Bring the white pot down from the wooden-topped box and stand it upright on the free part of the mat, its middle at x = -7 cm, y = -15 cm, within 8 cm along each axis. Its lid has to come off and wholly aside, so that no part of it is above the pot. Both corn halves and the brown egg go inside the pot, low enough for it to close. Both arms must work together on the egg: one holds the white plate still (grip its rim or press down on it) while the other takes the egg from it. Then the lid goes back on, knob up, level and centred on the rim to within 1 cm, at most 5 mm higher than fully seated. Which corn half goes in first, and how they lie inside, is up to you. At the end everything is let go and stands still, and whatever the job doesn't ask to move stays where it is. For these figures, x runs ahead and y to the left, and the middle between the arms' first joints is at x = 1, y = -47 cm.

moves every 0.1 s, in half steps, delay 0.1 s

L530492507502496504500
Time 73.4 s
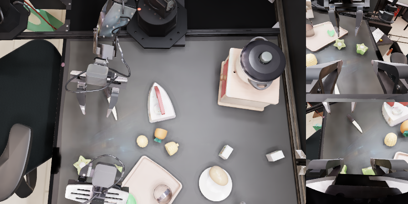C577 R458681247493570571405475516056 L456672281483542411597522492057

L558482513504494510500
L600468518506486518500
L624462520508480524500
L638460522510476522500
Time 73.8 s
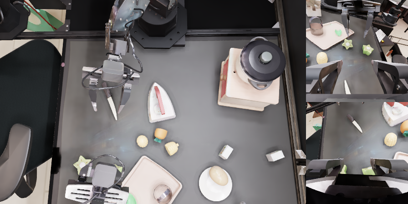C577 R458681247493570571405475516056 L467669283485544412596529498057

L640462522512474520500
L640462524516474514500
L640464528520472510500
L638456528528472504500
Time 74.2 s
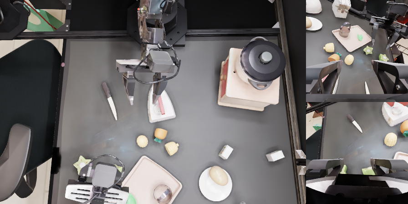C577 R458681247493570571405475516056 L489663287492549413591539513057

L638454528536474501500
L639454536546476499494
L639454540554476501494
L637456546562476505495
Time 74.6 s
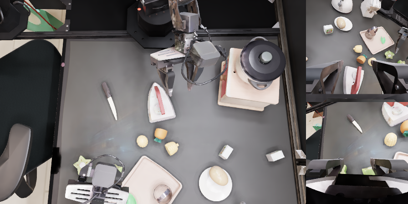C577 R458681247493570571405475516056 L516655294506569428585534540053

L637454550566478507500
L637452554564476509500
L635452556562474511500
L633450554556470511500
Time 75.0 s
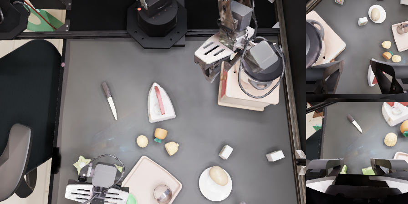C577 R458681247493570571405475516056 L539648303509592463577517562050

L631452554550468511500
L611456542536472507500
L591462532524476502500
L554474515510486498500
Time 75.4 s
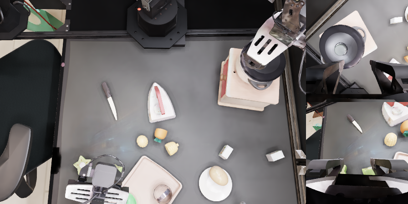C577 R458681247493570571405475516056 L560642312507599492564502577050

L526482506502492498500
L508486498
L504488498
L504488498
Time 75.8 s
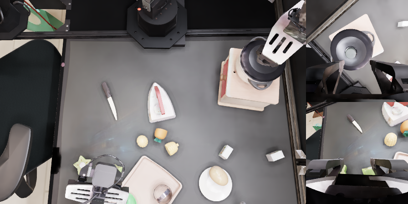C577 R458681247493570571405475516056 L564640313506600496561499579050

L506488498
L504490500
L502494502
L500496500
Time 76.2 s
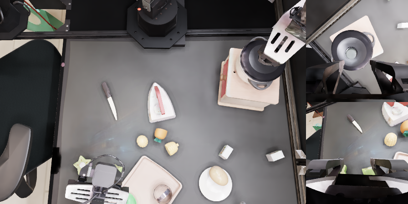C577 R458681247493570571405475516056 L564639313507600496560499580050

L500496500
hold
L506510508
L512524514
L512536516
L510542514
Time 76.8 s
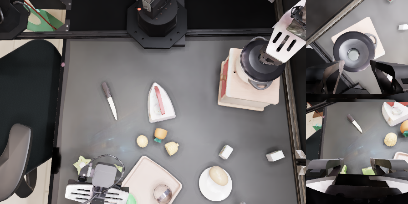C577 R458681247494570571405475516056 L566641314508600495559499581050

L504542508
L500540504
L498538502
L496536502
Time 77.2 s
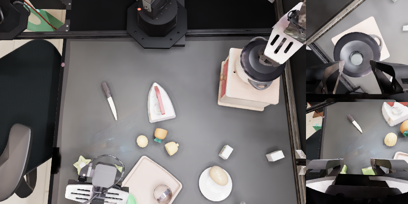C577 R458681247494570571405475516056 L567646315509599494559500581050

L496528502
L498520502
L498514502
L496514504
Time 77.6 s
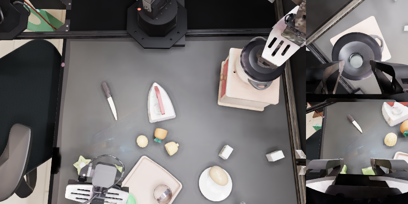C577 R458681247494570571405475516056 L567649315509599494559500581050

L496514504
L496512502
L498510502
L498506502
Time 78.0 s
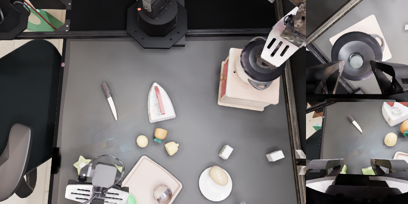C577 R458681247494570571405475516056 L567649315508600495560500580050

hold
hold
L500500500502500500460
L500498500500500500460
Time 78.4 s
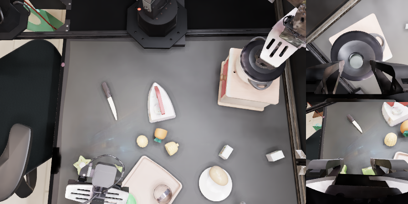C577 R458681247494570571405475516056 L567650315507600495560500580050

L500500498500500500464
L500498498500500500475
L500498500500500500475
L500498498500500500475
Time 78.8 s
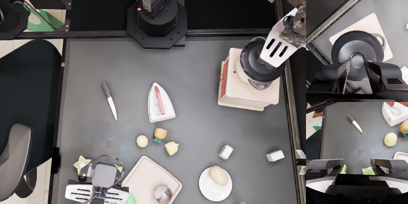C577 R458681247494570571405475516056 L567650316507600496560499580026

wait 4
L502480498
L500462500
L484442500498504498490
L466430501498506498490
L424440503498512498490
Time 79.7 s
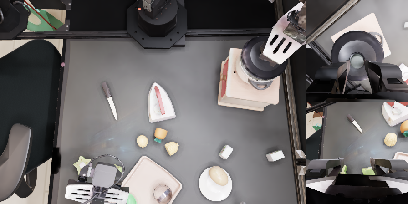C577 R458681247494570571405475516056 L566645316506600497560499580026

L388458504498518498490
L364498510498524498490
L358532516500526500490
L376570514500526500490
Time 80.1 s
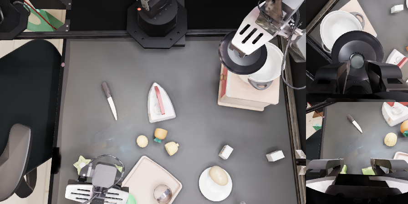C577 R458681247494570571405475516056 L547639317507600494569499572026

L394596512500526500490
L418620511500526500490
L436630509502526500490
L458630507502522500490
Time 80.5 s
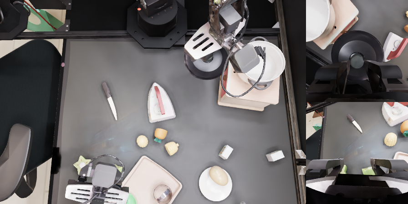C577 R458681247494570571405475516056 L530656318506600493580499560026

L470624507502520500490
L482610508502516500490
L488598508502514500490
L492580506502510502490
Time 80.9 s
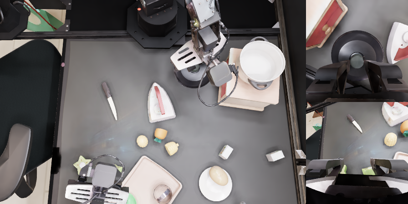C577 R458681247494570571405475516056 L525675318506599492586499551026

L494572506502508502490
L494560508
L494554508
L496544508
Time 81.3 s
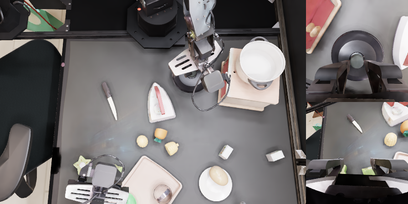C577 R458681247494570571405475516056 L525686318505599491588499547026

L498540508
L498526506
L498516506
L498510506504500500521
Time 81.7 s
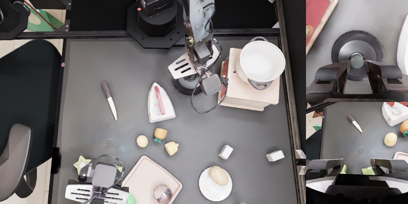C577 R458681247494570571405475516056 L525691317505599491588500547026

L498508508504500500521
L496506508502500502517
L496506506
L496506506
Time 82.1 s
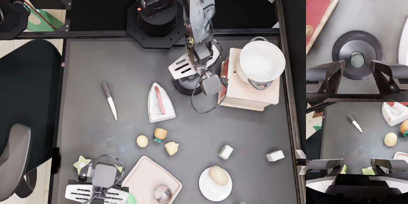C577 R458681247494570571405475516056 L525691317505600492588499547045

L498506506
L498504506
L498504504
hold
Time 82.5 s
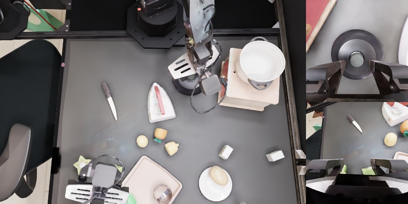C577 R458681247494570571405475516056 L525692318505600492588499547045

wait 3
L500480502
L500462500
L504430496500502498500
L508406490498504498500
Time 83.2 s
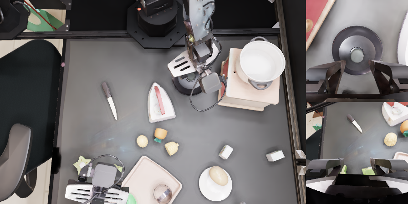C577 R458681247494570571405475516056 L524690319504600494588499547045

L518380492500508500500
L530362491500510500500
L552358495500510500500
L570362495500512500500
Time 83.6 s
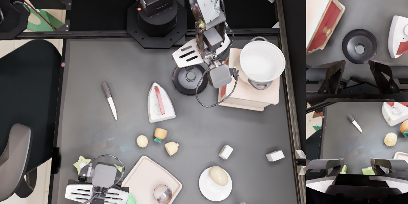C577 R458681247494570571405475516056 L528669319503600496591499541045

L594380496502512500496
L610396496504514500500
L628422496504512502500
L636438496502512502500
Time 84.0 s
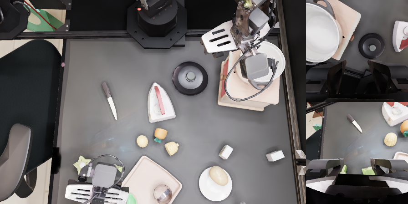C577 R458681247494570571405475516056 L544650319502600498595499532042

L642462496502510500500
L640480496502510498500
L616498496500506498500
L592508498500504498500
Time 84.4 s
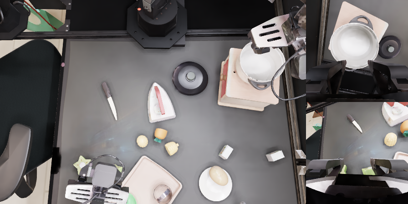C577 R458681247494570571405475516056 L566646319500600501597500526042

L552500495
L524492492
L508486494496500494500
L506484492496500494500
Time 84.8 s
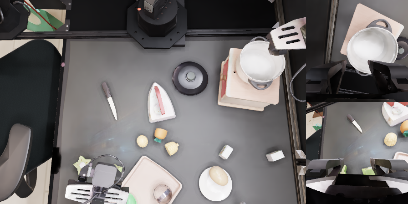C577 R458681247494570571405475516056 L577649319498600502597501524042

L504484494
L502484496
L502486496
L502488498
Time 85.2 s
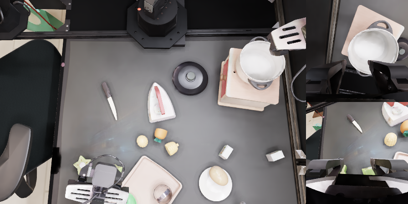C577 R458681247494570571405475516056 L577648319500600501597500524042

L502490500
L500492498
L500496500
hold
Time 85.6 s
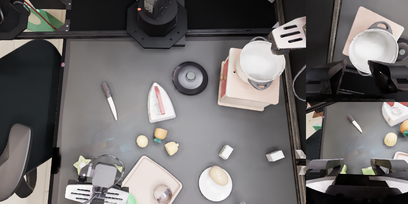C577 R458681247494570571405475516056 L578647319501600501597499524042

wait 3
L512518502
L526534504
L522554504
L514568506
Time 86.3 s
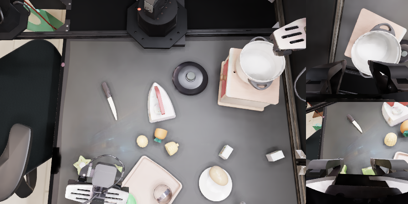C577 R458681247494570571405475516056 L579648318502600500597498524042

L506568506
L502564506
L500556506
L498550506
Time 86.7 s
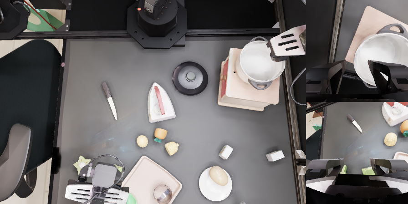C577 R458681247494570571405475516056 L581657318503600499597497525042

L498536506
L498526506
L498520506
L496518508
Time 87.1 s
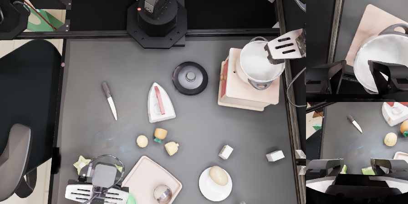C577 R458681247494570571405475516056 L581660318503600499597497525042

L496518508
L498512506
L500508504
L500504502
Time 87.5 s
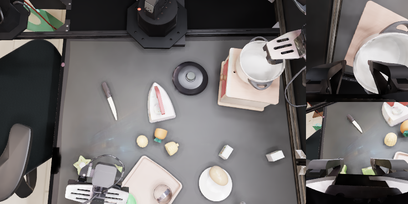C577 R458681247494570571405475516056 L581662319501600500597499524042

hold
hold
L500500500500502500460
L500500500500502500460
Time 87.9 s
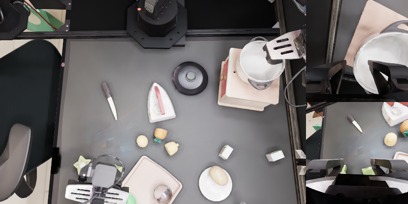C577 R458681247494570571405475516056 L581663319501600500597499524042

L500500500500500500473
L500500500500500500493
L500500500500500500495
L500500500500500500495
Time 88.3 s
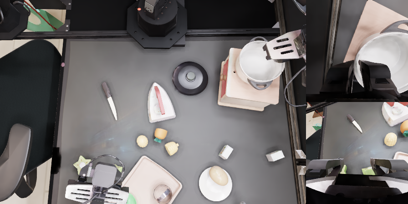C577 R458681247494570571405475516056 L581662319501600500597499524005

L500500500500500500495
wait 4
R502498486496496478500 L500480500
R506496472493492454500 L500462500
R503490462483490434500 L484440498500506500495
R501482466475490426500 L470422495498512498496
R503484466463492425500 L428430489498526496497
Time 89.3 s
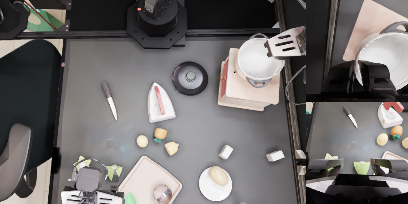C577 R460682241512575565401507510056 L580658320499600502597501523004

R507484466453496429500 L392446484496538496497
R507486464443498437500 L362476484498548496497
R505484462435498443500 L354496487498552498497
R503484464439500459500 L354514489498558498497
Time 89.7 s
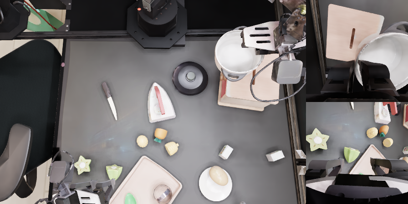C577 R462681234544579542415552493056 L561651318501600501600499500003

R501484466444502471500 L354522491498560500497
R498484482470502485500 L356530492498564500497
R500486494490504496500 L358534492500566500497
R498488504 L360538492500566500497
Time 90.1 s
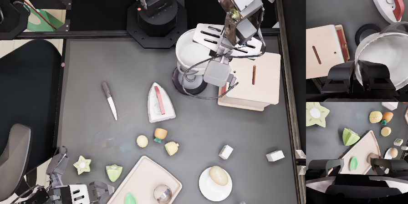C577 R463680228559579519425562475056 L536655316501600500593499463003

R498490506 L362542492500566500497
R498490508 L364546492500564502497
R498488508 L364550492500562502497
R500490506 L368552494500556502497
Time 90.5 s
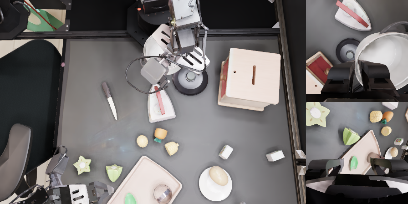C577 R463679228559579518425561475056 L515662314502600499574498433003

R502494504 L370556494500552500497
R502494504 L388558494502542500497
R500496504 L404558494502534500497
R500496502 L432560497502522500497
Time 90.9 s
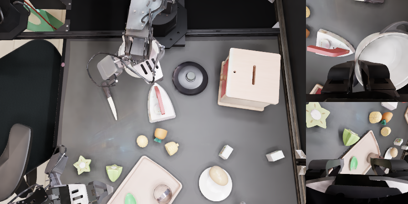C577 R463679228558579518425561475056 L490672311501600498545498411003

L448560499502518500497
L472558502504508500497
L488556502
L496550502
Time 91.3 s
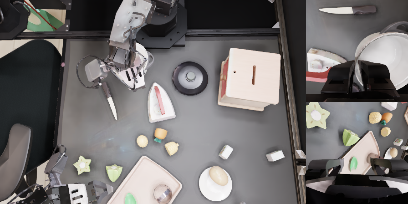C577 R463679228558579519425561475056 L482680310501600498536498407003

L498544504
L498536504
L498532504
L498522502
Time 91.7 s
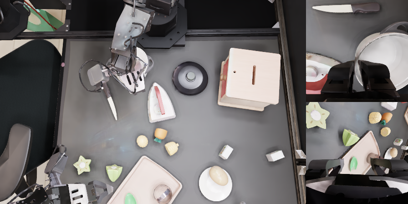C577 R463679228558579519425561476056 L482688310500600498536498407004

L498516502
L500510504502500500526
L500508506502500500526
L500506508502500498519
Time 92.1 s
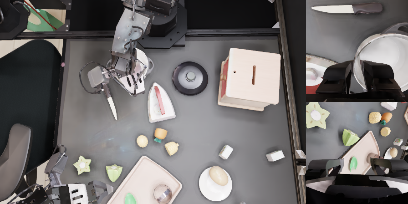C577 R463679228558579519425561476056 L482690309500600498536498407011

L498504506
L500504504
L500504504
hold
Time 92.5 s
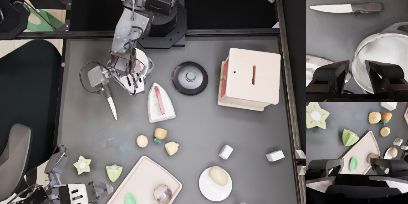C577 R463678228558579519425561476056 L482690310501600498536498407029

hold
hold
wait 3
L500480498
L500460498
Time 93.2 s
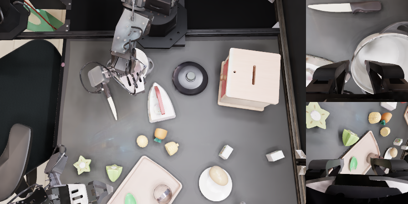C577 R463678228558579519425561476056 L482690310501600499536499407029

L498432492500494500500
L498412484498490500500
L509418450500470498500
L519430418502452494500
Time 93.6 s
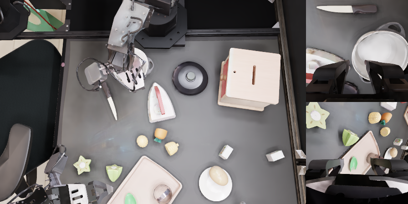C577 R463678228558579519425561476056 L482680310502600501541500409029

L538452391504430490506
L550470381506418488506
L558484383510414490512
L564490391512412490510
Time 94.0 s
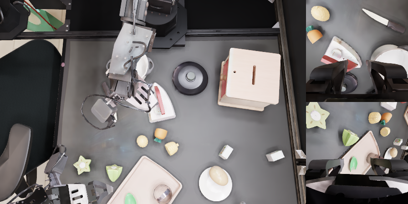C577 R463678228558579519425561476056 L487674296506600506571500430034

L568494399512412492514
L570496403512412494509
L576500403512412498508
L580504401512412500500
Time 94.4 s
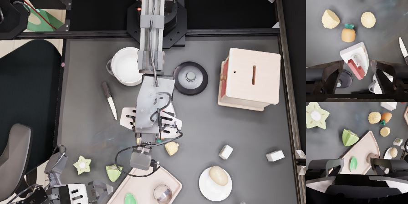C577 R463678228558579519425561476056 L497675279505598519598499478051

L584508403512418502500
L586512403510424502500
L569510417506444502500
L555506431502460504500
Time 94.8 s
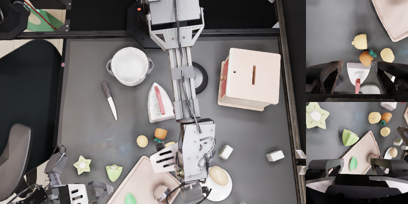C577 R463678228558579519425561476056 L512680261491595529594498534055

L531494457498480502500
L514484476496492500500
L506478488494498500500
L502478490494498500500
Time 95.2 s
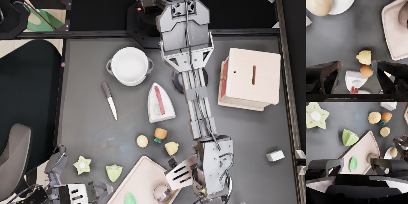C577 R463678228558579519425561476056 L517683255486594530589498546055

L504478490494500498500
L504478492494500498500
L504480494
L502482496
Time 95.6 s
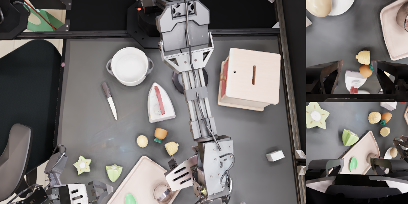C577 R463678228558579519425561476056 L517682255486595529589499546055

L502484496
L500486496
L502490498
L502494500
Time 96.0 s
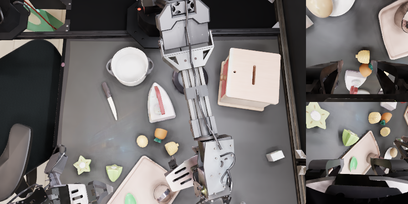C577 R463678228558579519425561476056 L517681254486595528589499546055

hold
hold
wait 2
L486510512
L468520523
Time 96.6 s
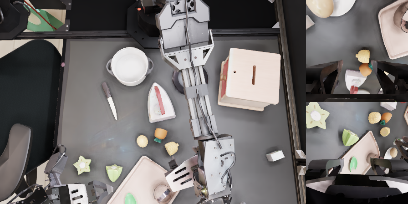C577 R463678228558579519425561476056 L517680254486595528589499546055

L459532529
L453540529
L468548523
L482550516
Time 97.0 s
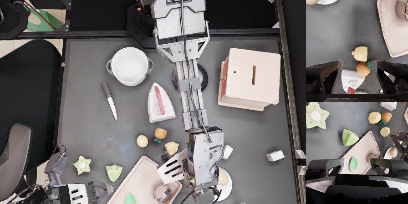C577 R463678228558579519425561476056 L512685258487595527589499546055

L490546512
L492544512
L492544512
L492544512
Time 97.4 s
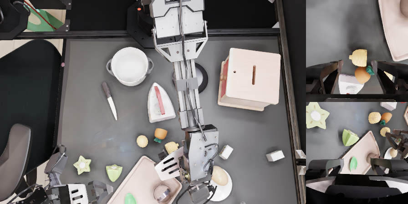C577 R463678228558579519425561476056 L511689259487596526589499546055

L492536510
L492530512506500502500
L492526510506500502500
L492524510506500502500
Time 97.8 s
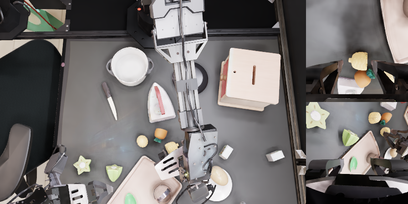C577 R463678228558579519425561476056 L511692259487596525588500547055

L492522510506500502500
L492522512508500502500
L494518508
L496510506
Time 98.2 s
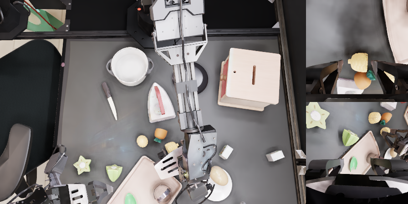C577 R463678228558579519425561476056 L510694260487596526588500547055

L498504504
hold
hold
L500500500500500500460
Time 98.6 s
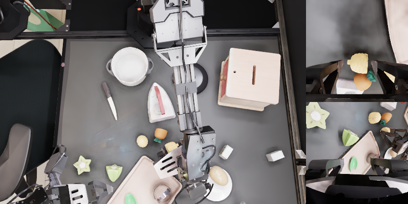C577 R463678228558579519425561476056 L510695260486595527588499547055

L500500500500500500460
L500500500500500500460
L500500500500500500463
L500500500500500500463
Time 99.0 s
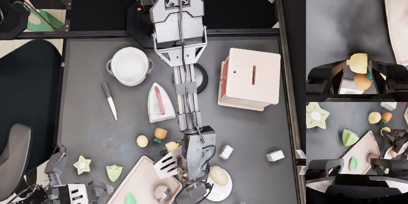C577 R463678228558579519425561476056 L510695261486595527588499547038

L500500500500500500463
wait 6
L500480500
L500460500
L500426500498506500490
L500394496494510500490
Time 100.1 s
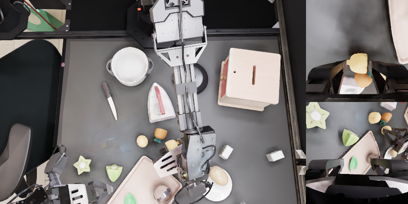C577 R463678228558579519425561476056 L510693262486594530588498547038

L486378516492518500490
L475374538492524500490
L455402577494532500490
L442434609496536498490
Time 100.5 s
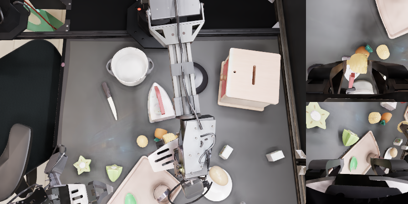C577 R463678228558579519425561476056 L507675267488595530593499537033

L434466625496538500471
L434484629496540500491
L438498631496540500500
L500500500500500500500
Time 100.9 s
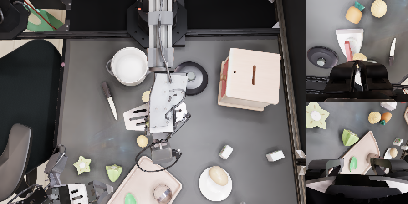C577 R463678228558579519425561476056 L496669286494595531598500518000

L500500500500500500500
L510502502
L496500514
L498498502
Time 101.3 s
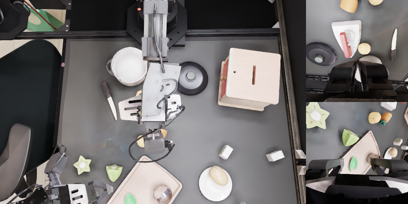C577 R463678228558579519425561476056 L494669292496595532599500514000

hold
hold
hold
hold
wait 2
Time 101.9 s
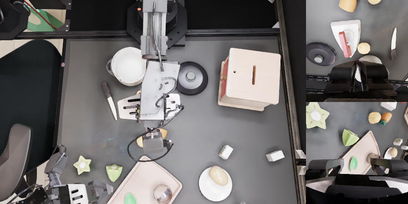C577 R463678228558579519425561476056 L493669292496595532599500513000

hold
L494502502496522500500
L486504504494546500500
L478506506490566500514
L478506506488578500508
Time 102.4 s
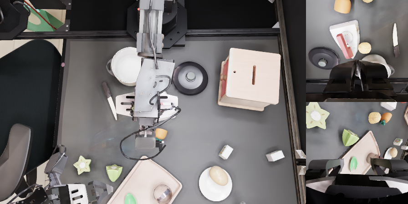C577 R463678228558579519425561476056 L493669292500595530600500500000

L480506506488580502515
L482506506488580502510
L484506504490580504523
L484506504490582506517
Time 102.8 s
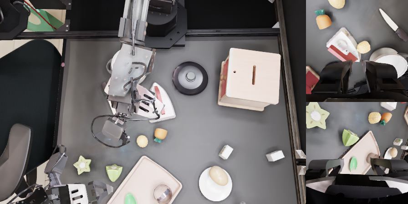C577 R463678228558579519425561476056 L489670293512598518584500446021

L484508504492582506523
L484508504492580508515
L482508504494580508516
L482508506496580510509
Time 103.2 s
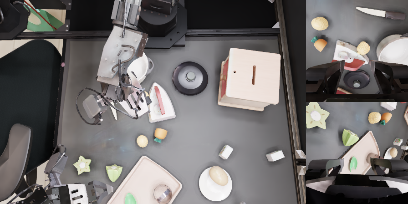C577 R463678228558579519425561476056 L487671293514599506545499411049

L480510506498580510505
L478512506498578510500
L476510508500570510500
L474510510502560510500
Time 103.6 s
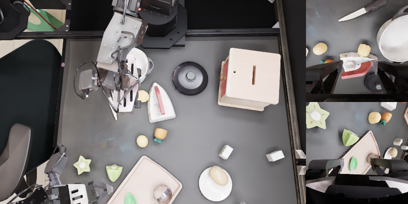C577 R463678228558579519425561476056 L483672293509600497495498400055

L482508506502534506500
L490508504502512504500
L494508502
L496506502
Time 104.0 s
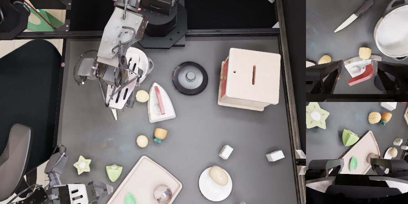C577 R463678228558579519425561476056 L481673293505600495474497403055

L498506502
L498506502
L498506502
L498506502
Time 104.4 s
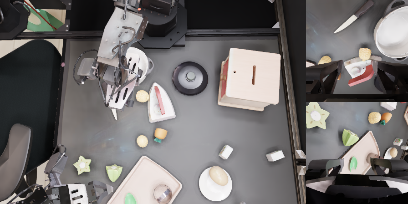C577 R463678228558579519425561476056 L481673293505600496474497403055

L500506502
hold
hold
hold
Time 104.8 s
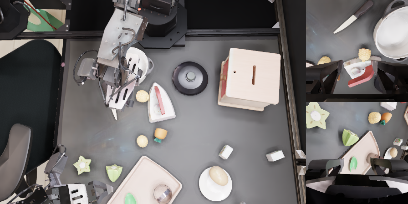C577 R463678228558579519425561476056 L480673294505600496474498403055

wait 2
L514516508502502502500
L526532518
L538548523504502506500
L540552523504504508500
L528550512502502506500
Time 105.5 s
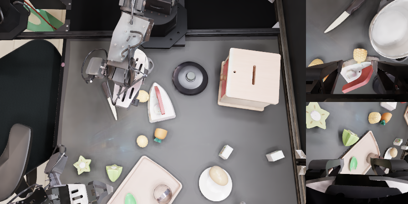C577 R463678228558579519425561476056 L484680297503600499471500404055

L514550506
L504546502
L504542502
L504536500
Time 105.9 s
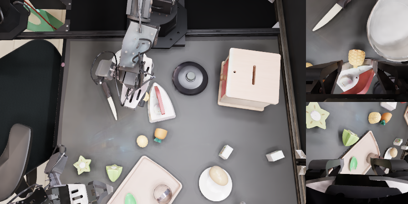C577 R463678228558579519425561476056 L487687298501600499470500405055

L504530500
L504526500
L504522500
L504514500
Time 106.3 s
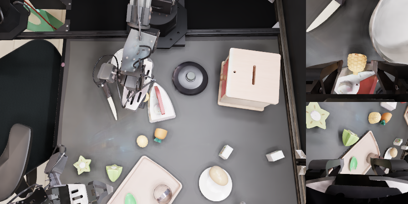C577 R463678228558579519425561476056 L487693298501600499470499405055

L504506500
L504504502
L504502502
hold
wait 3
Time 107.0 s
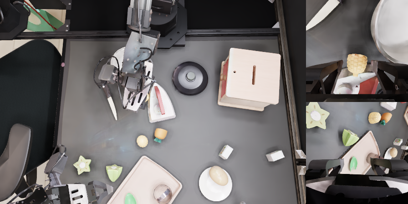C577 R463678228558579519425561476056 L487695298501600499470500404055

L500500500500500500460
L500500500500500500460
L500500500500500500460
L500500500500500500464
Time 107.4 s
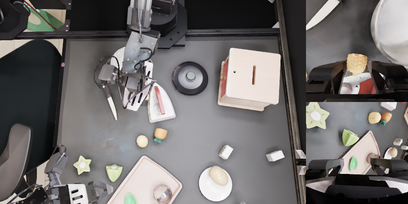C577 R463678228558579519425561476056 L487695298501600499471500404036

L500500500500500500464
L500500500500500500464
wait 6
L500482500
L500466500
L496436502498498506490
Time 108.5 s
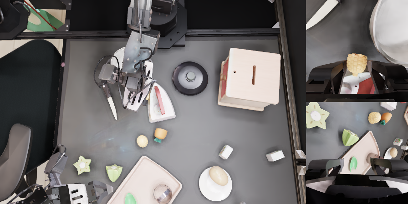C577 R463678228558579519425561476056 L487694299501600500471501404036

L492418504498496510490
L479406534502492522490
L469404561505488532490
L457424585505486538490
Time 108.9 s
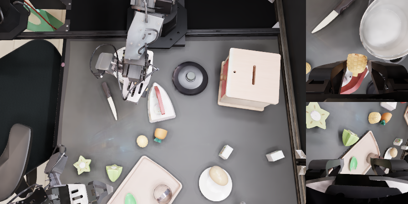C577 R463678228558579519425561476056 L486681303493600502474500404036

L452450599507486540490
L452494587505490532490
L455528569506492524490
L461552537504494514490
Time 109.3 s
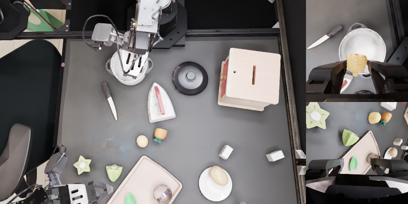C577 R463678228558579519425561476056 L479675319472596504481499402036

L468562519502498508490
L472558508
L476554506
L480544504
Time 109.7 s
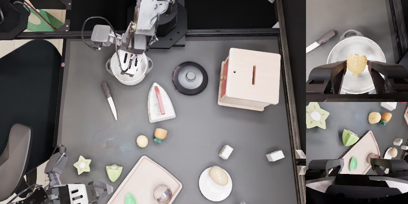C577 R463678228558579519425561476056 L474685323467594504483499401036

L482538504
L484532502
L486528502
L490518500
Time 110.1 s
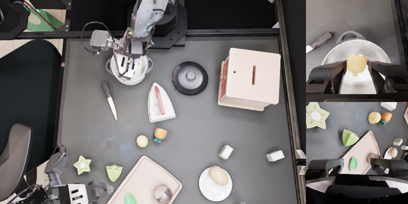C577 R463678228558579519425561476056 L472691323467594504483499401036

L492508500
L494504502502502500514
L496502502500502500508
L496502500500502500506
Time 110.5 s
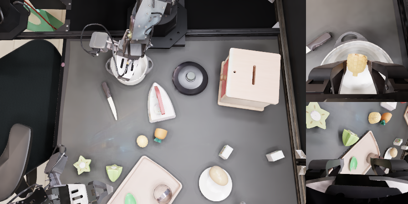C577 R463678228558579519425561476056 L471693323467594505483499401041

L496500500
L496500502
hold
hold
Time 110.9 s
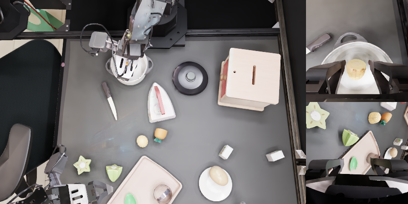C577 R463678228558579519425561476056 L471693323467594505482499402044

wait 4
L506478496
L514458494
L526428492
L536406489
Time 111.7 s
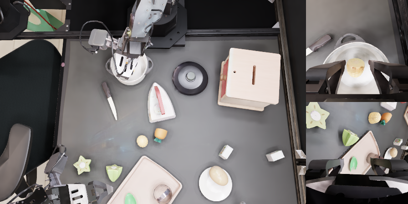C577 R463678228558579519425561476056 L471689323467594506481499402044

L535410471498480492500
L531420453498460482500
L515452424499440470504
L504476402499430464500
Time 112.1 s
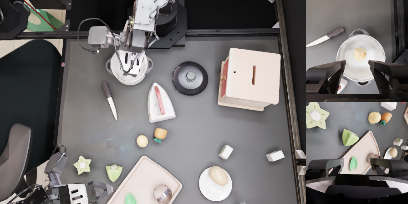C577 R463678228558579519425561476056 L477676319471596502494501400044

L494498394505426460509
L492506392509424460507
L490508390513424462505
L492508388515426466500
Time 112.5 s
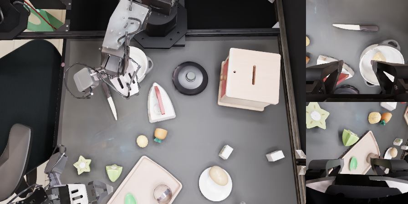C577 R463678228558579519425561476056 L476674304494600499543502410054

L494504400512444476500
L497498416510460484500
L501492448504478492500
L506490472500490496500
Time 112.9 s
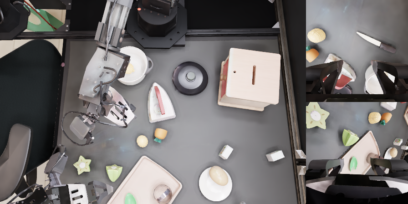C577 R463678228558579519425561476056 L473676287509599511574501433055

L506488486
L506488490
L506490490
L506488488494498500500
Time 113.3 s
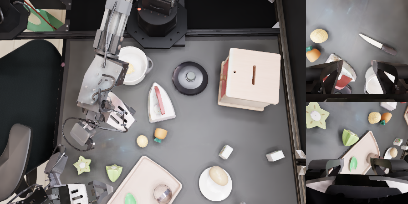C577 R463678228558579519425561476056 L473676286510599513576501435055

L506490492
L504492494
L502492496
L500494498
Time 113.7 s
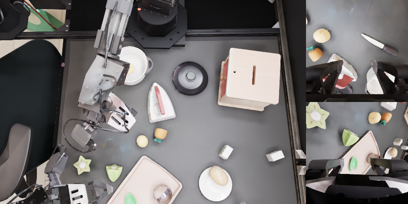C577 R463678228558579519425561476056 L474676285510599511576500435055

L500496498
hold
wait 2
L514508480
L527516458
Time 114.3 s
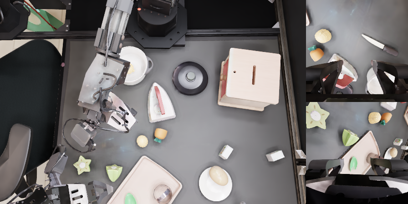C577 R463678228558579519425561476056 L474675284510599510576499435055

L547528431
L558536413
L555544417
L549550429
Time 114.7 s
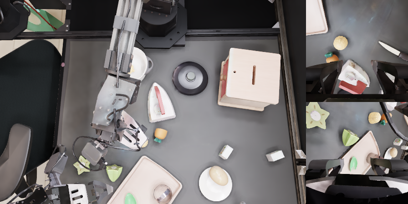C577 R463678228558579519425561476056 L482678272509599509577499436055

L529558458
L514564480
L504560494
L502556504
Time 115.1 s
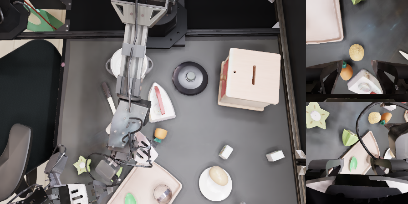C577 R463678228558579519425561476056 L487687264509599509577498437055

L504550510
L504546512
L504532510
L504522512
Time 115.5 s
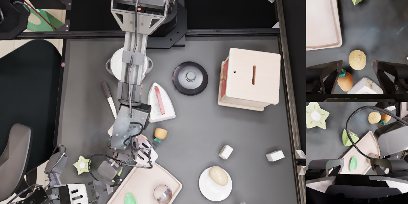C577 R463678228558579519425561476056 L487692263509599508577498436055

L502516512
L502514512
L502514512
L502514512
L502510508
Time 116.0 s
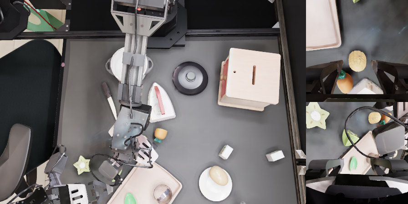C577 R463678228558579519425561476056 L488694263509599509577498436055

L500506506
hold
hold
L500502500500500500460
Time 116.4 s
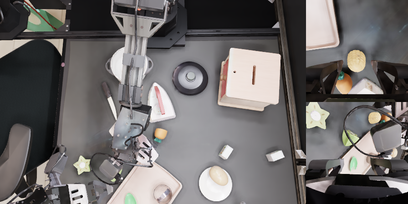C577 R463678228558579519425561476056 L488695264510599510577499436055

L500502500500500500460
L500500500500500500460
L500500500500500500465
L500500500500500500465
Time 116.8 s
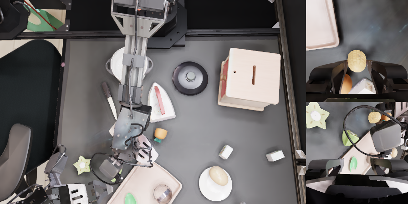C577 R463678228558579519425561476056 L488695264510599510577499436035

L500500500500500500465
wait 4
L500480500
L498462500
L490436510500496498490
L482412518498492498490
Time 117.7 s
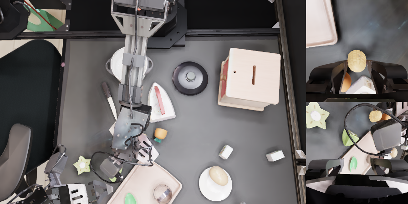C577 R463678228558579519425561476056 L488695266510599513577500436035

L463408553498484498490
L449414583500478496490
L448432615504472496490
L454444629506468496490
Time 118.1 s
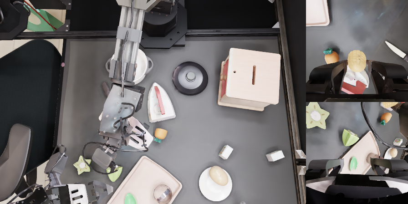C577 R463678228558579519425561476056 L484682274511598515583499444035

L464456637508464496490
L472466642510464496490
L482480644512466496490
L490488644510468496490
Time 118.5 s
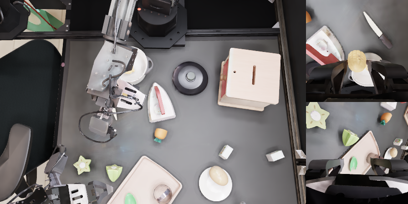C577 R463678228558579519425561476056 L477673301510597523594499465035

L500508632508474498490
L506526620508480498490
L507550582506488498490
L505564552504494500490
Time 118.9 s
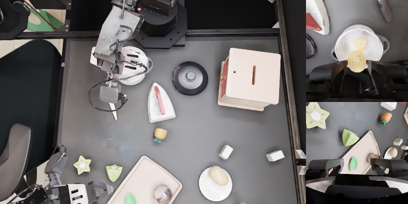C577 R463678228558579519425561476056 L477675323507596529598499480035

L503564532
L502560524
L502552520
L502546518
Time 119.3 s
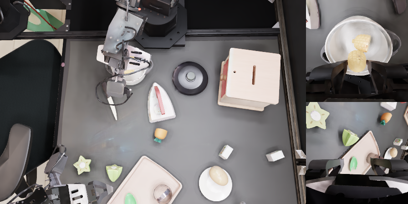C577 R463678228558579519425561476056 L478684328506596529598500482035

L502538516
L500532514
L498522510
L498512504
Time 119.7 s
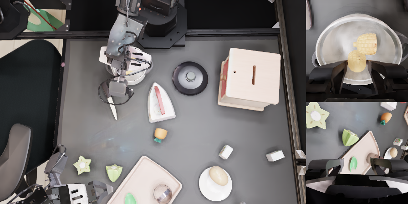C577 R463678228558579519425561476056 L478691330506596529598500482035

L498506504504500498514
L500504504504500498508
L498504504502500498506
L498504502
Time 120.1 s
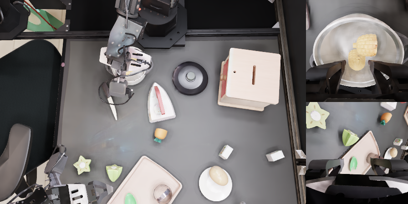C577 R463678228558579519425561476056 L478692330506595529598500482044

L498502504
L500502502
hold
hold
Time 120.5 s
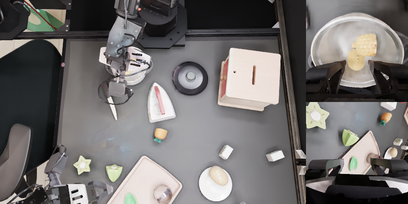C577 R463678228558579519425561476056 L478692331506595530598499482043

hold
hold
L498480492
L496460486
L494430476
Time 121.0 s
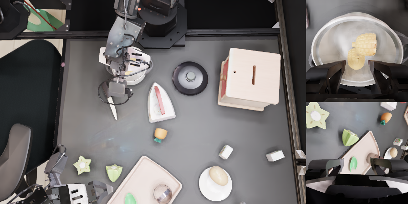C577 R463678228558579519425561476056 L478691331507595531598499482043

L495410468
L515392460496488502500
L535382455494476502500
L573392451490462502500
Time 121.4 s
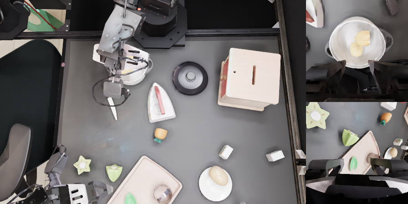C577 R463678228558579519425561476056 L477678327506595531598499483043

L599406450488456502500
L617426442486448500500
L623440436486446500500
R526496504500506500500 L623454426484442498508
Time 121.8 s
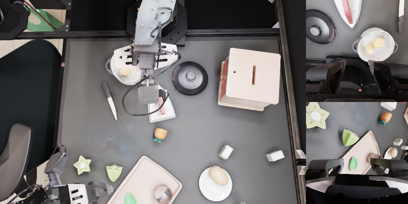C577 R463678228558579519425561476056 L494661317497597525599500514043

R548486509502512500500 L619464418486440498508
R586478523506522502500 L614474406486440496509
R611472534510528504500 L608482396486440496505
R629474536512532502485 L598492384486442494500
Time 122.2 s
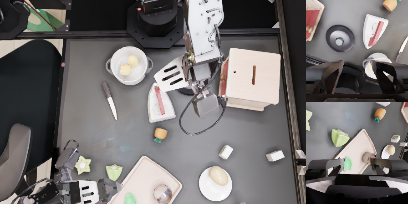C577 R471676231559579515423561483056 L514655303491598515587500549053

R633478534512534502485 L590496376486446492500
R636490524508534500475 L578504369486452492500
R636500514506534498483 L570510367488458492500
R634520500500532496485 L562518365490470494500
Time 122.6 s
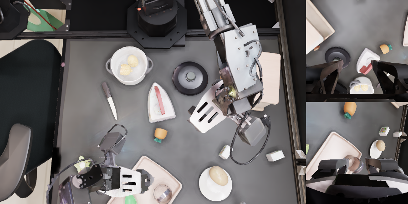C577 R495673237561579507421561503031 L528656282492599507566501575054

R630536492496532494492 L558526363492482496500
R618558488490528494500 L554534367494492498500
R606578488484526494500 L550540369494496498500
R578578491484520496500 L550548379494498498500
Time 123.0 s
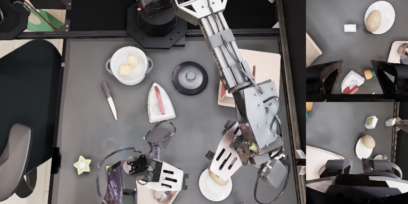C577 R517679236563578494424563516019 L537664258492600504558501581054

R558568497488514498500 L550554385
R530542505494508498500 L548550409
R512522506 L545540431
R500510504 L533512461494498498500
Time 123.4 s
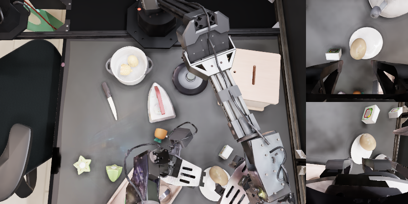C577 R526688235563576484426565518019 L544678239492600504558501581054

R500508504 L522490484494498498500
R500508502 L514474492494498498500
R500508502 L510472494494498496500
R500506500 L508472496494498498500
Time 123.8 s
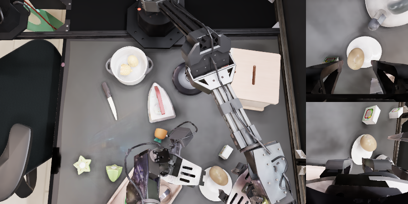C577 R526689235563576484426565519019 L547681236492600504558501582054

L508472496494500498500
L508474496494500498500
L506474496494500498500
L504478498
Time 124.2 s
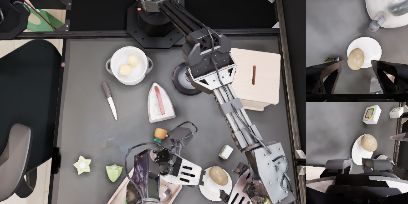C577 R527689235563576484427565519019 L547680236492600503557502582054

L502482498
L500494500
hold
hold
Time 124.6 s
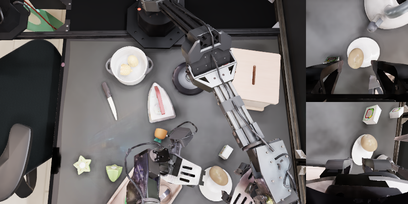C577 R527689235563576484427565519019 L548678236493600502557503582054

hold
hold
hold
hold
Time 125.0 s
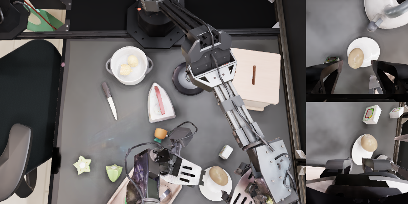C577 R527689235563576484427565519019 L548678236493600502557503582054

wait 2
R508514500506496502500 L490514514502500510500
R518528498512492502500 L480532528504498522500
R524536492506496502500 L482546526504498524500
R528528490500502500500 L486554518504498522500
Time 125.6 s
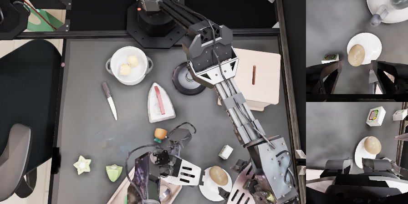C577 R527693236563577488425564518019 L546681238486599503557506582054

R526524488496504500500 L488552510502498512500
R522530486494506500500 L488552504502500506500
R518530486494506500500 L490548502
R516526488494504500500 L490542502
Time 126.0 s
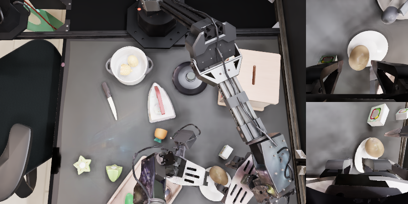C577 R530697235563577487426564519019 L545688240479598502555510583054

R514514494 L492532502
R512506496 L494524502
R510506494 L494520502
R508508494 L494518502
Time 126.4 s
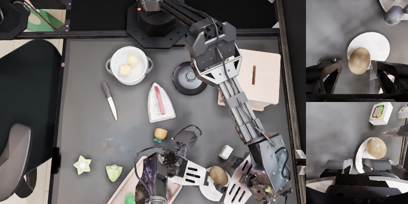C577 R531699235563576486426565518019 L545690240479598502555510583054

R508508494 L494518502
R508506494 L494518502
R508506494 L494518502
R506506494 L496512500
R506506494 L496506500
R506504496 L496502498
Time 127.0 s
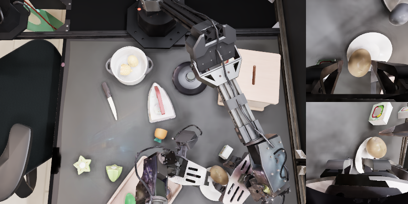C577 R531699235563576486426565518019 L544692240478598503555509583055

R506504496 L496500498
R506506494
R504506496
R502506496
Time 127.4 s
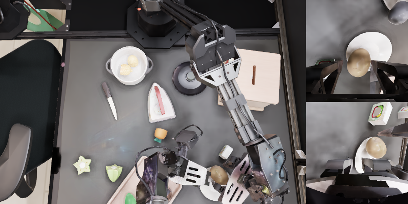C577 R531699235563576485426565518018 L544692240478598504555509583055

R502506494
R502506494
R502506496
R502506494
R500506496498502500495
R498506496498502500495
R496506498498502500492
R494506498500502500495
R494504498500500500489 L500500500500500500460
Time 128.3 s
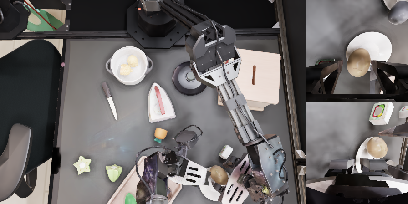C577 R532699235563576485426565518010 L544692240478598503556509583055

R494504498500500502491 L500502500502500500460
R496504498500500502492 L500500500500498500460
R494504498500500502492 L502500500500500500460
R494504498500500502492 L500500500500500500460
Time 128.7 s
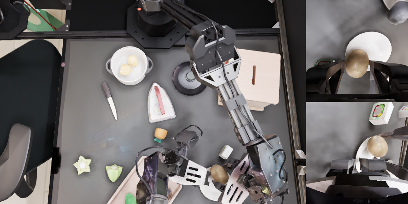C577 R532699235563576484426565519008 L544693240478598503556509583044

R494504498
R496504498
R496504498
R496504500
R496504498
R496504498
R496504498
R494504498
R496504498
R496504498
R496504498
R496504498
R496504498
R494504498 L504480500
R496504498 L506460500
R496504498 L508428502
R496504498 L512404504
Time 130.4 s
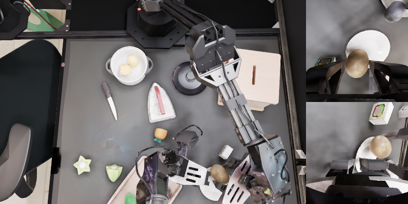C577 R532699235563576484426565519008 L544689241478597505556509582044

R496504498 L503388536
R496504498 L493378568
R496504498 L478388600494496498490
R496504498 L464414619
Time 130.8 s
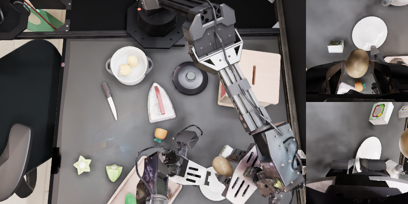C577 R532699235563576484426565519008 L542676246477597506556508582044

R496504498 L450440629496508498490
R496504498 L440458631498518498490
R498502498500500500514 L430472631500538496490
R500500498500500500506 L420480627500554494490
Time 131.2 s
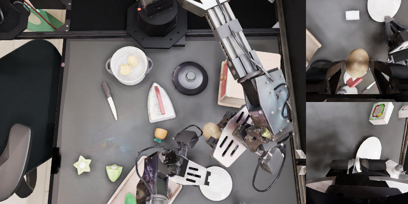C577 R532699235563576484426565519009 L533663270479598506562509578044

R502496498500500500508 L412490620500568494490
R502498498 L410496616500576492490
R494480502504498502500 L408504612500580492490
R482466502506496502500 L406508608500582492490
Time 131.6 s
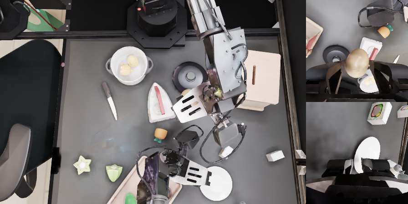C577 R532699235563576484427565519016 L518661291487598512589506545044

R470440501510492502500 L402516604498584492490
R462414505512490500500 L400522600498584494490
R470402481504494500538 L400532594498580494490
R483402454496500498538 L400538588498576494490
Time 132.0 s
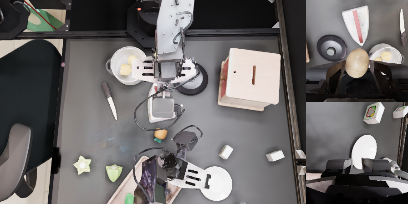C577 R529692234562577488425563520025 L500662308499599513600502494044

R495414446494504498524 L411548572498562496490
R499428452496504500505 L421556559500552496490
R499450470 L447566539502536496490
R498468486 L466570525502526496490
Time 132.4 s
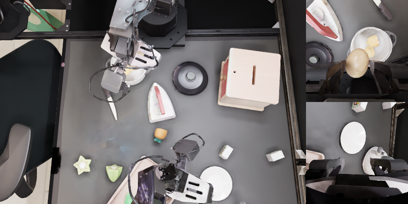C577 R529681227562577484425564519055 L485668319505599510591500460044

R496480496 L488570514504512498490
R498482498 L498566508504504498490
R498482498 L504558506
R498484500 L506552506506500496490
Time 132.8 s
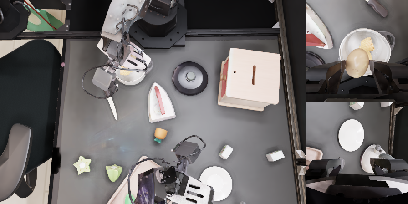C577 R529679225561577483425564519055 L480678321506600508586499449044

R498492500 L502544506506498496490
R498496502 L496538508506498498490
R498498502 L494530512
L494526516
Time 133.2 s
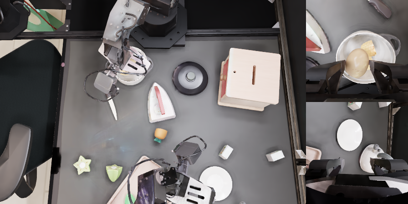C577 R529678225562577483426564519055 L480684321506600508586499449044

L498524514506500496490
L502524510506500496490
L510524506506498496490
L514524504
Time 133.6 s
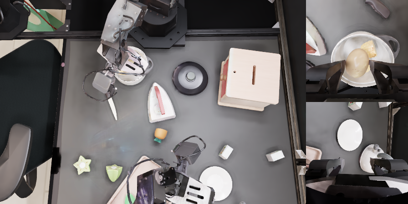C577 R529678225562577484426564519055 L478686322506599508586499449044

L514520504
L510516506
L510514506504500498514
L508512506504500498506
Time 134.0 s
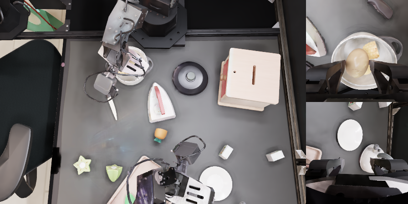C577 R529678225562577484426564519055 L479687321506599508586499449044

L508512506
L508510506
L508508506
L504506504
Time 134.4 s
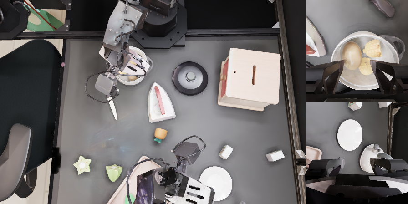C577 R529678225562577484426564519055 L479688322507599509586499449050

L502504504
hold
hold
hold
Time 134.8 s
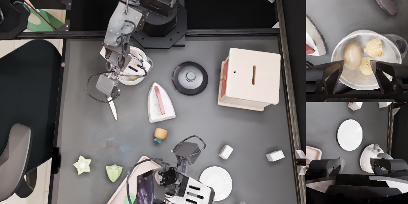C577 R529678225562577484426564519055 L480689322507599510586499449050

hold
L498480500
L498460498
L496430492498498500500
L494410486496494502500
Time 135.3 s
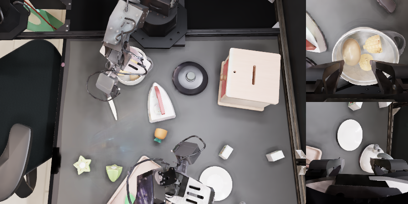C577 R529678225562577484426564519055 L480685323508599511586499449050

L522414488492478504500
L552424491490462504500
L590452494484438504500
L616476496482424504500
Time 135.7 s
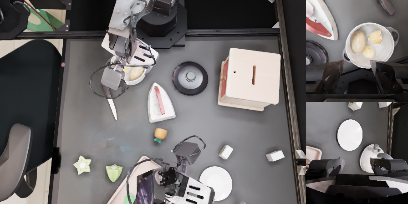C577 R529678225562577484426564519055 L486673322505599509593499463050

L630502502480414502500
L632518504480410500500
L624530504482416498500
L620538504484424496500
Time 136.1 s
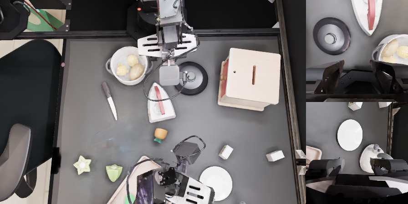C577 R529678225562577484426564519055 L508673323501600499599499514050

L596538504488444496500
L576538503492462496500
L542522499496482498500
L518510498498494498500
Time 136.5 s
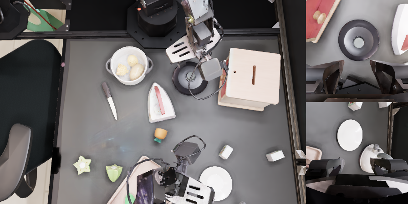C577 R529677225562577484426564519055 L523679324504600493590499544050

L506502498
hold
hold
hold
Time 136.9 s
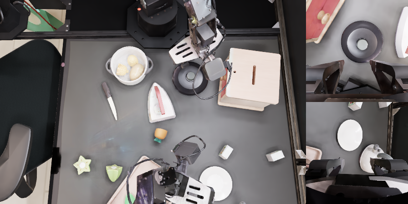C577 R529677225562577484426564519055 L525680325505600492588499547050

hold
L500508482
L499518466
L499526458
L501528456
L505530468
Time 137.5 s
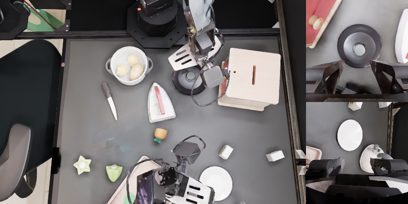C577 R529677225562577484426564519055 L524685321505600494589499546050

L504530480
L502526488
L500526494
L500516498
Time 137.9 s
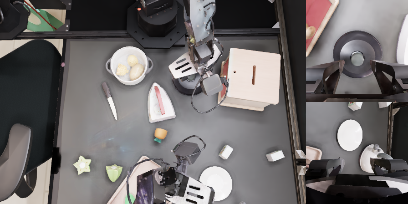C577 R529677225562577484426564519055 L525690317505600492589499546050

L498508500
hold
hold
hold
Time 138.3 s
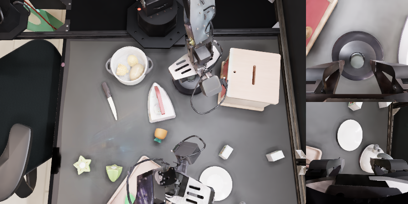C577 R529677225562577484426564519055 L525692317505600492589499546050

hold
hold
hold
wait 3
L500500500500500500460
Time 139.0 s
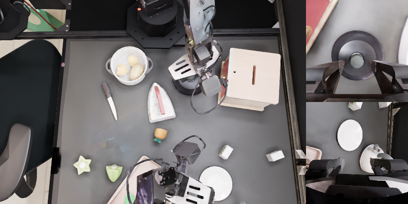C577 R529677225562577484426564519055 L525692317505600492589499547050

L500500500500500500460
L500500500500500500464
L500500500500500500475
L500500500500500500475
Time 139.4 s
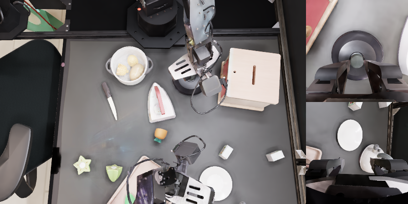C577 R529677225562577484426564519055 L525692317505600492589499547026

L500500500500500500475
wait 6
L500480500
L500460500500502500490
L488430504500514500490
L476410506498528500490
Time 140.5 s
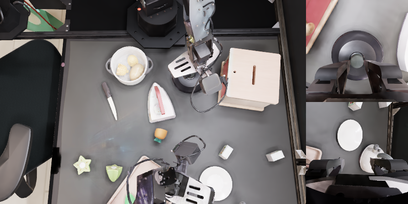C577 R529677225562577484426564519055 L524688319505600494589499546026

L440404521498548500490
L411406532498560500490
L383422532498574500490
L371436530498578500490
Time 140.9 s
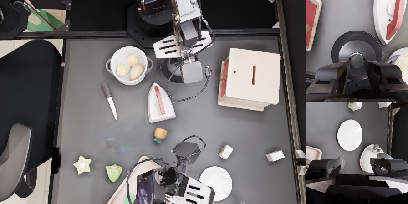C577 R529677225562577484426564519055 L516675322503600493597498523026

L370458520498576500490
L372470512500570500490
L390486500500554500490
L404496492500544502490
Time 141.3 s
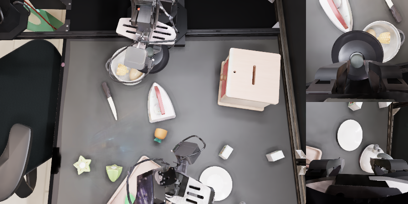C577 R529677225562577484426564519055 L491667327499600491596498473026

L430512489500530502490
L444524487498522502490
L468532487498514500490
L484538494500508500490
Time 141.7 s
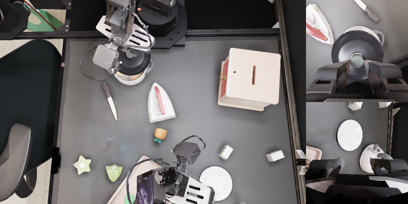C577 R529677225562577484426564519055 L479669326497600491589499455026

L496536496
L500534498
L500528498
L500524498
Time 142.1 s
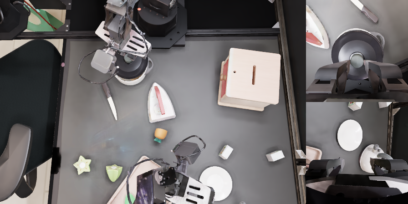C577 R529677225562577484426564519055 L477675325496600491588499453026

L500514496
L500508496
L500504498
hold
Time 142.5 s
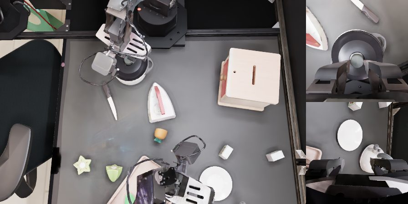C577 R529677225562577484426564519055 L477677325496600491588499453026

hold
hold
hold
hold
hold
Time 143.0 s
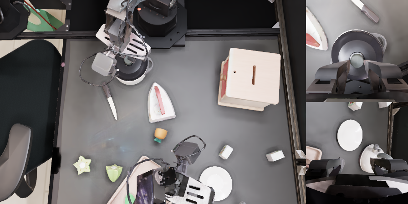C577 R529677225562577484426564519055 L477678325497600492588499453026

hold
hold
L500498498500500500523
L500498498500500500523
L500500500500500500519
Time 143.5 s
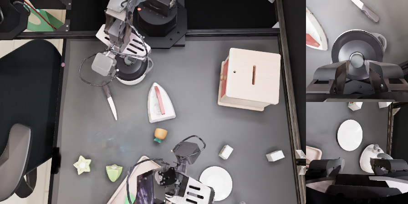C577 R529677225562577484426564519055 L477678325497600492588499452036

L498498498
hold
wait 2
L500478500
L500458500
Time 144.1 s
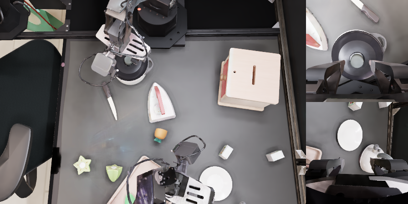C577 R529677225562577484426564519055 L477677324497600492588499452047

L486440514500500500506
L472432526498500500506
L461440537498502500506
L459452541
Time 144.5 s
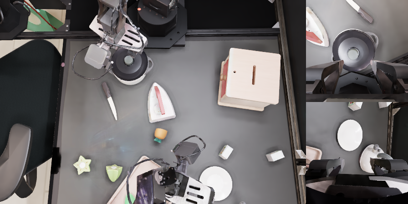C577 R529677225562577484426564519055 L474668327497600492588499453053

L474472526
L488486512
L498494502
L500496500
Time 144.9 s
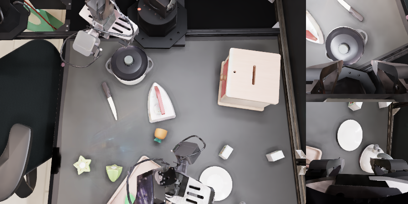C577 R529677225562577484426564519055 L470663331497600492588499452055

hold
hold
hold
hold
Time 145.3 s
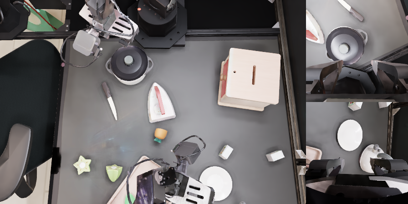C577 R529677225562577484426564519055 L470663331497600492588499452055

hold
hold
hold
hold
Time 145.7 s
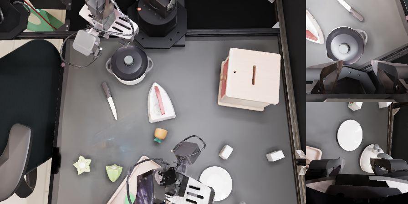C577 R529677225562577484426564519055 L470663331497600492588499452055

hold
hold
hold
hold
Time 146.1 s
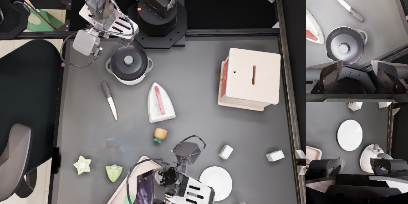C577 R529677225562577484426564519055 L470663331497600492588498452055

hold
hold
hold
hold
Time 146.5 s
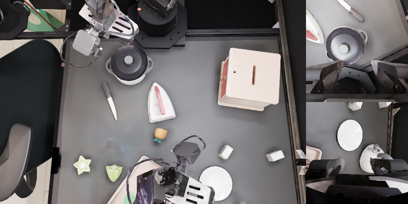C577 R529677225562577484426564519055 L470663331497600492588498452055

done
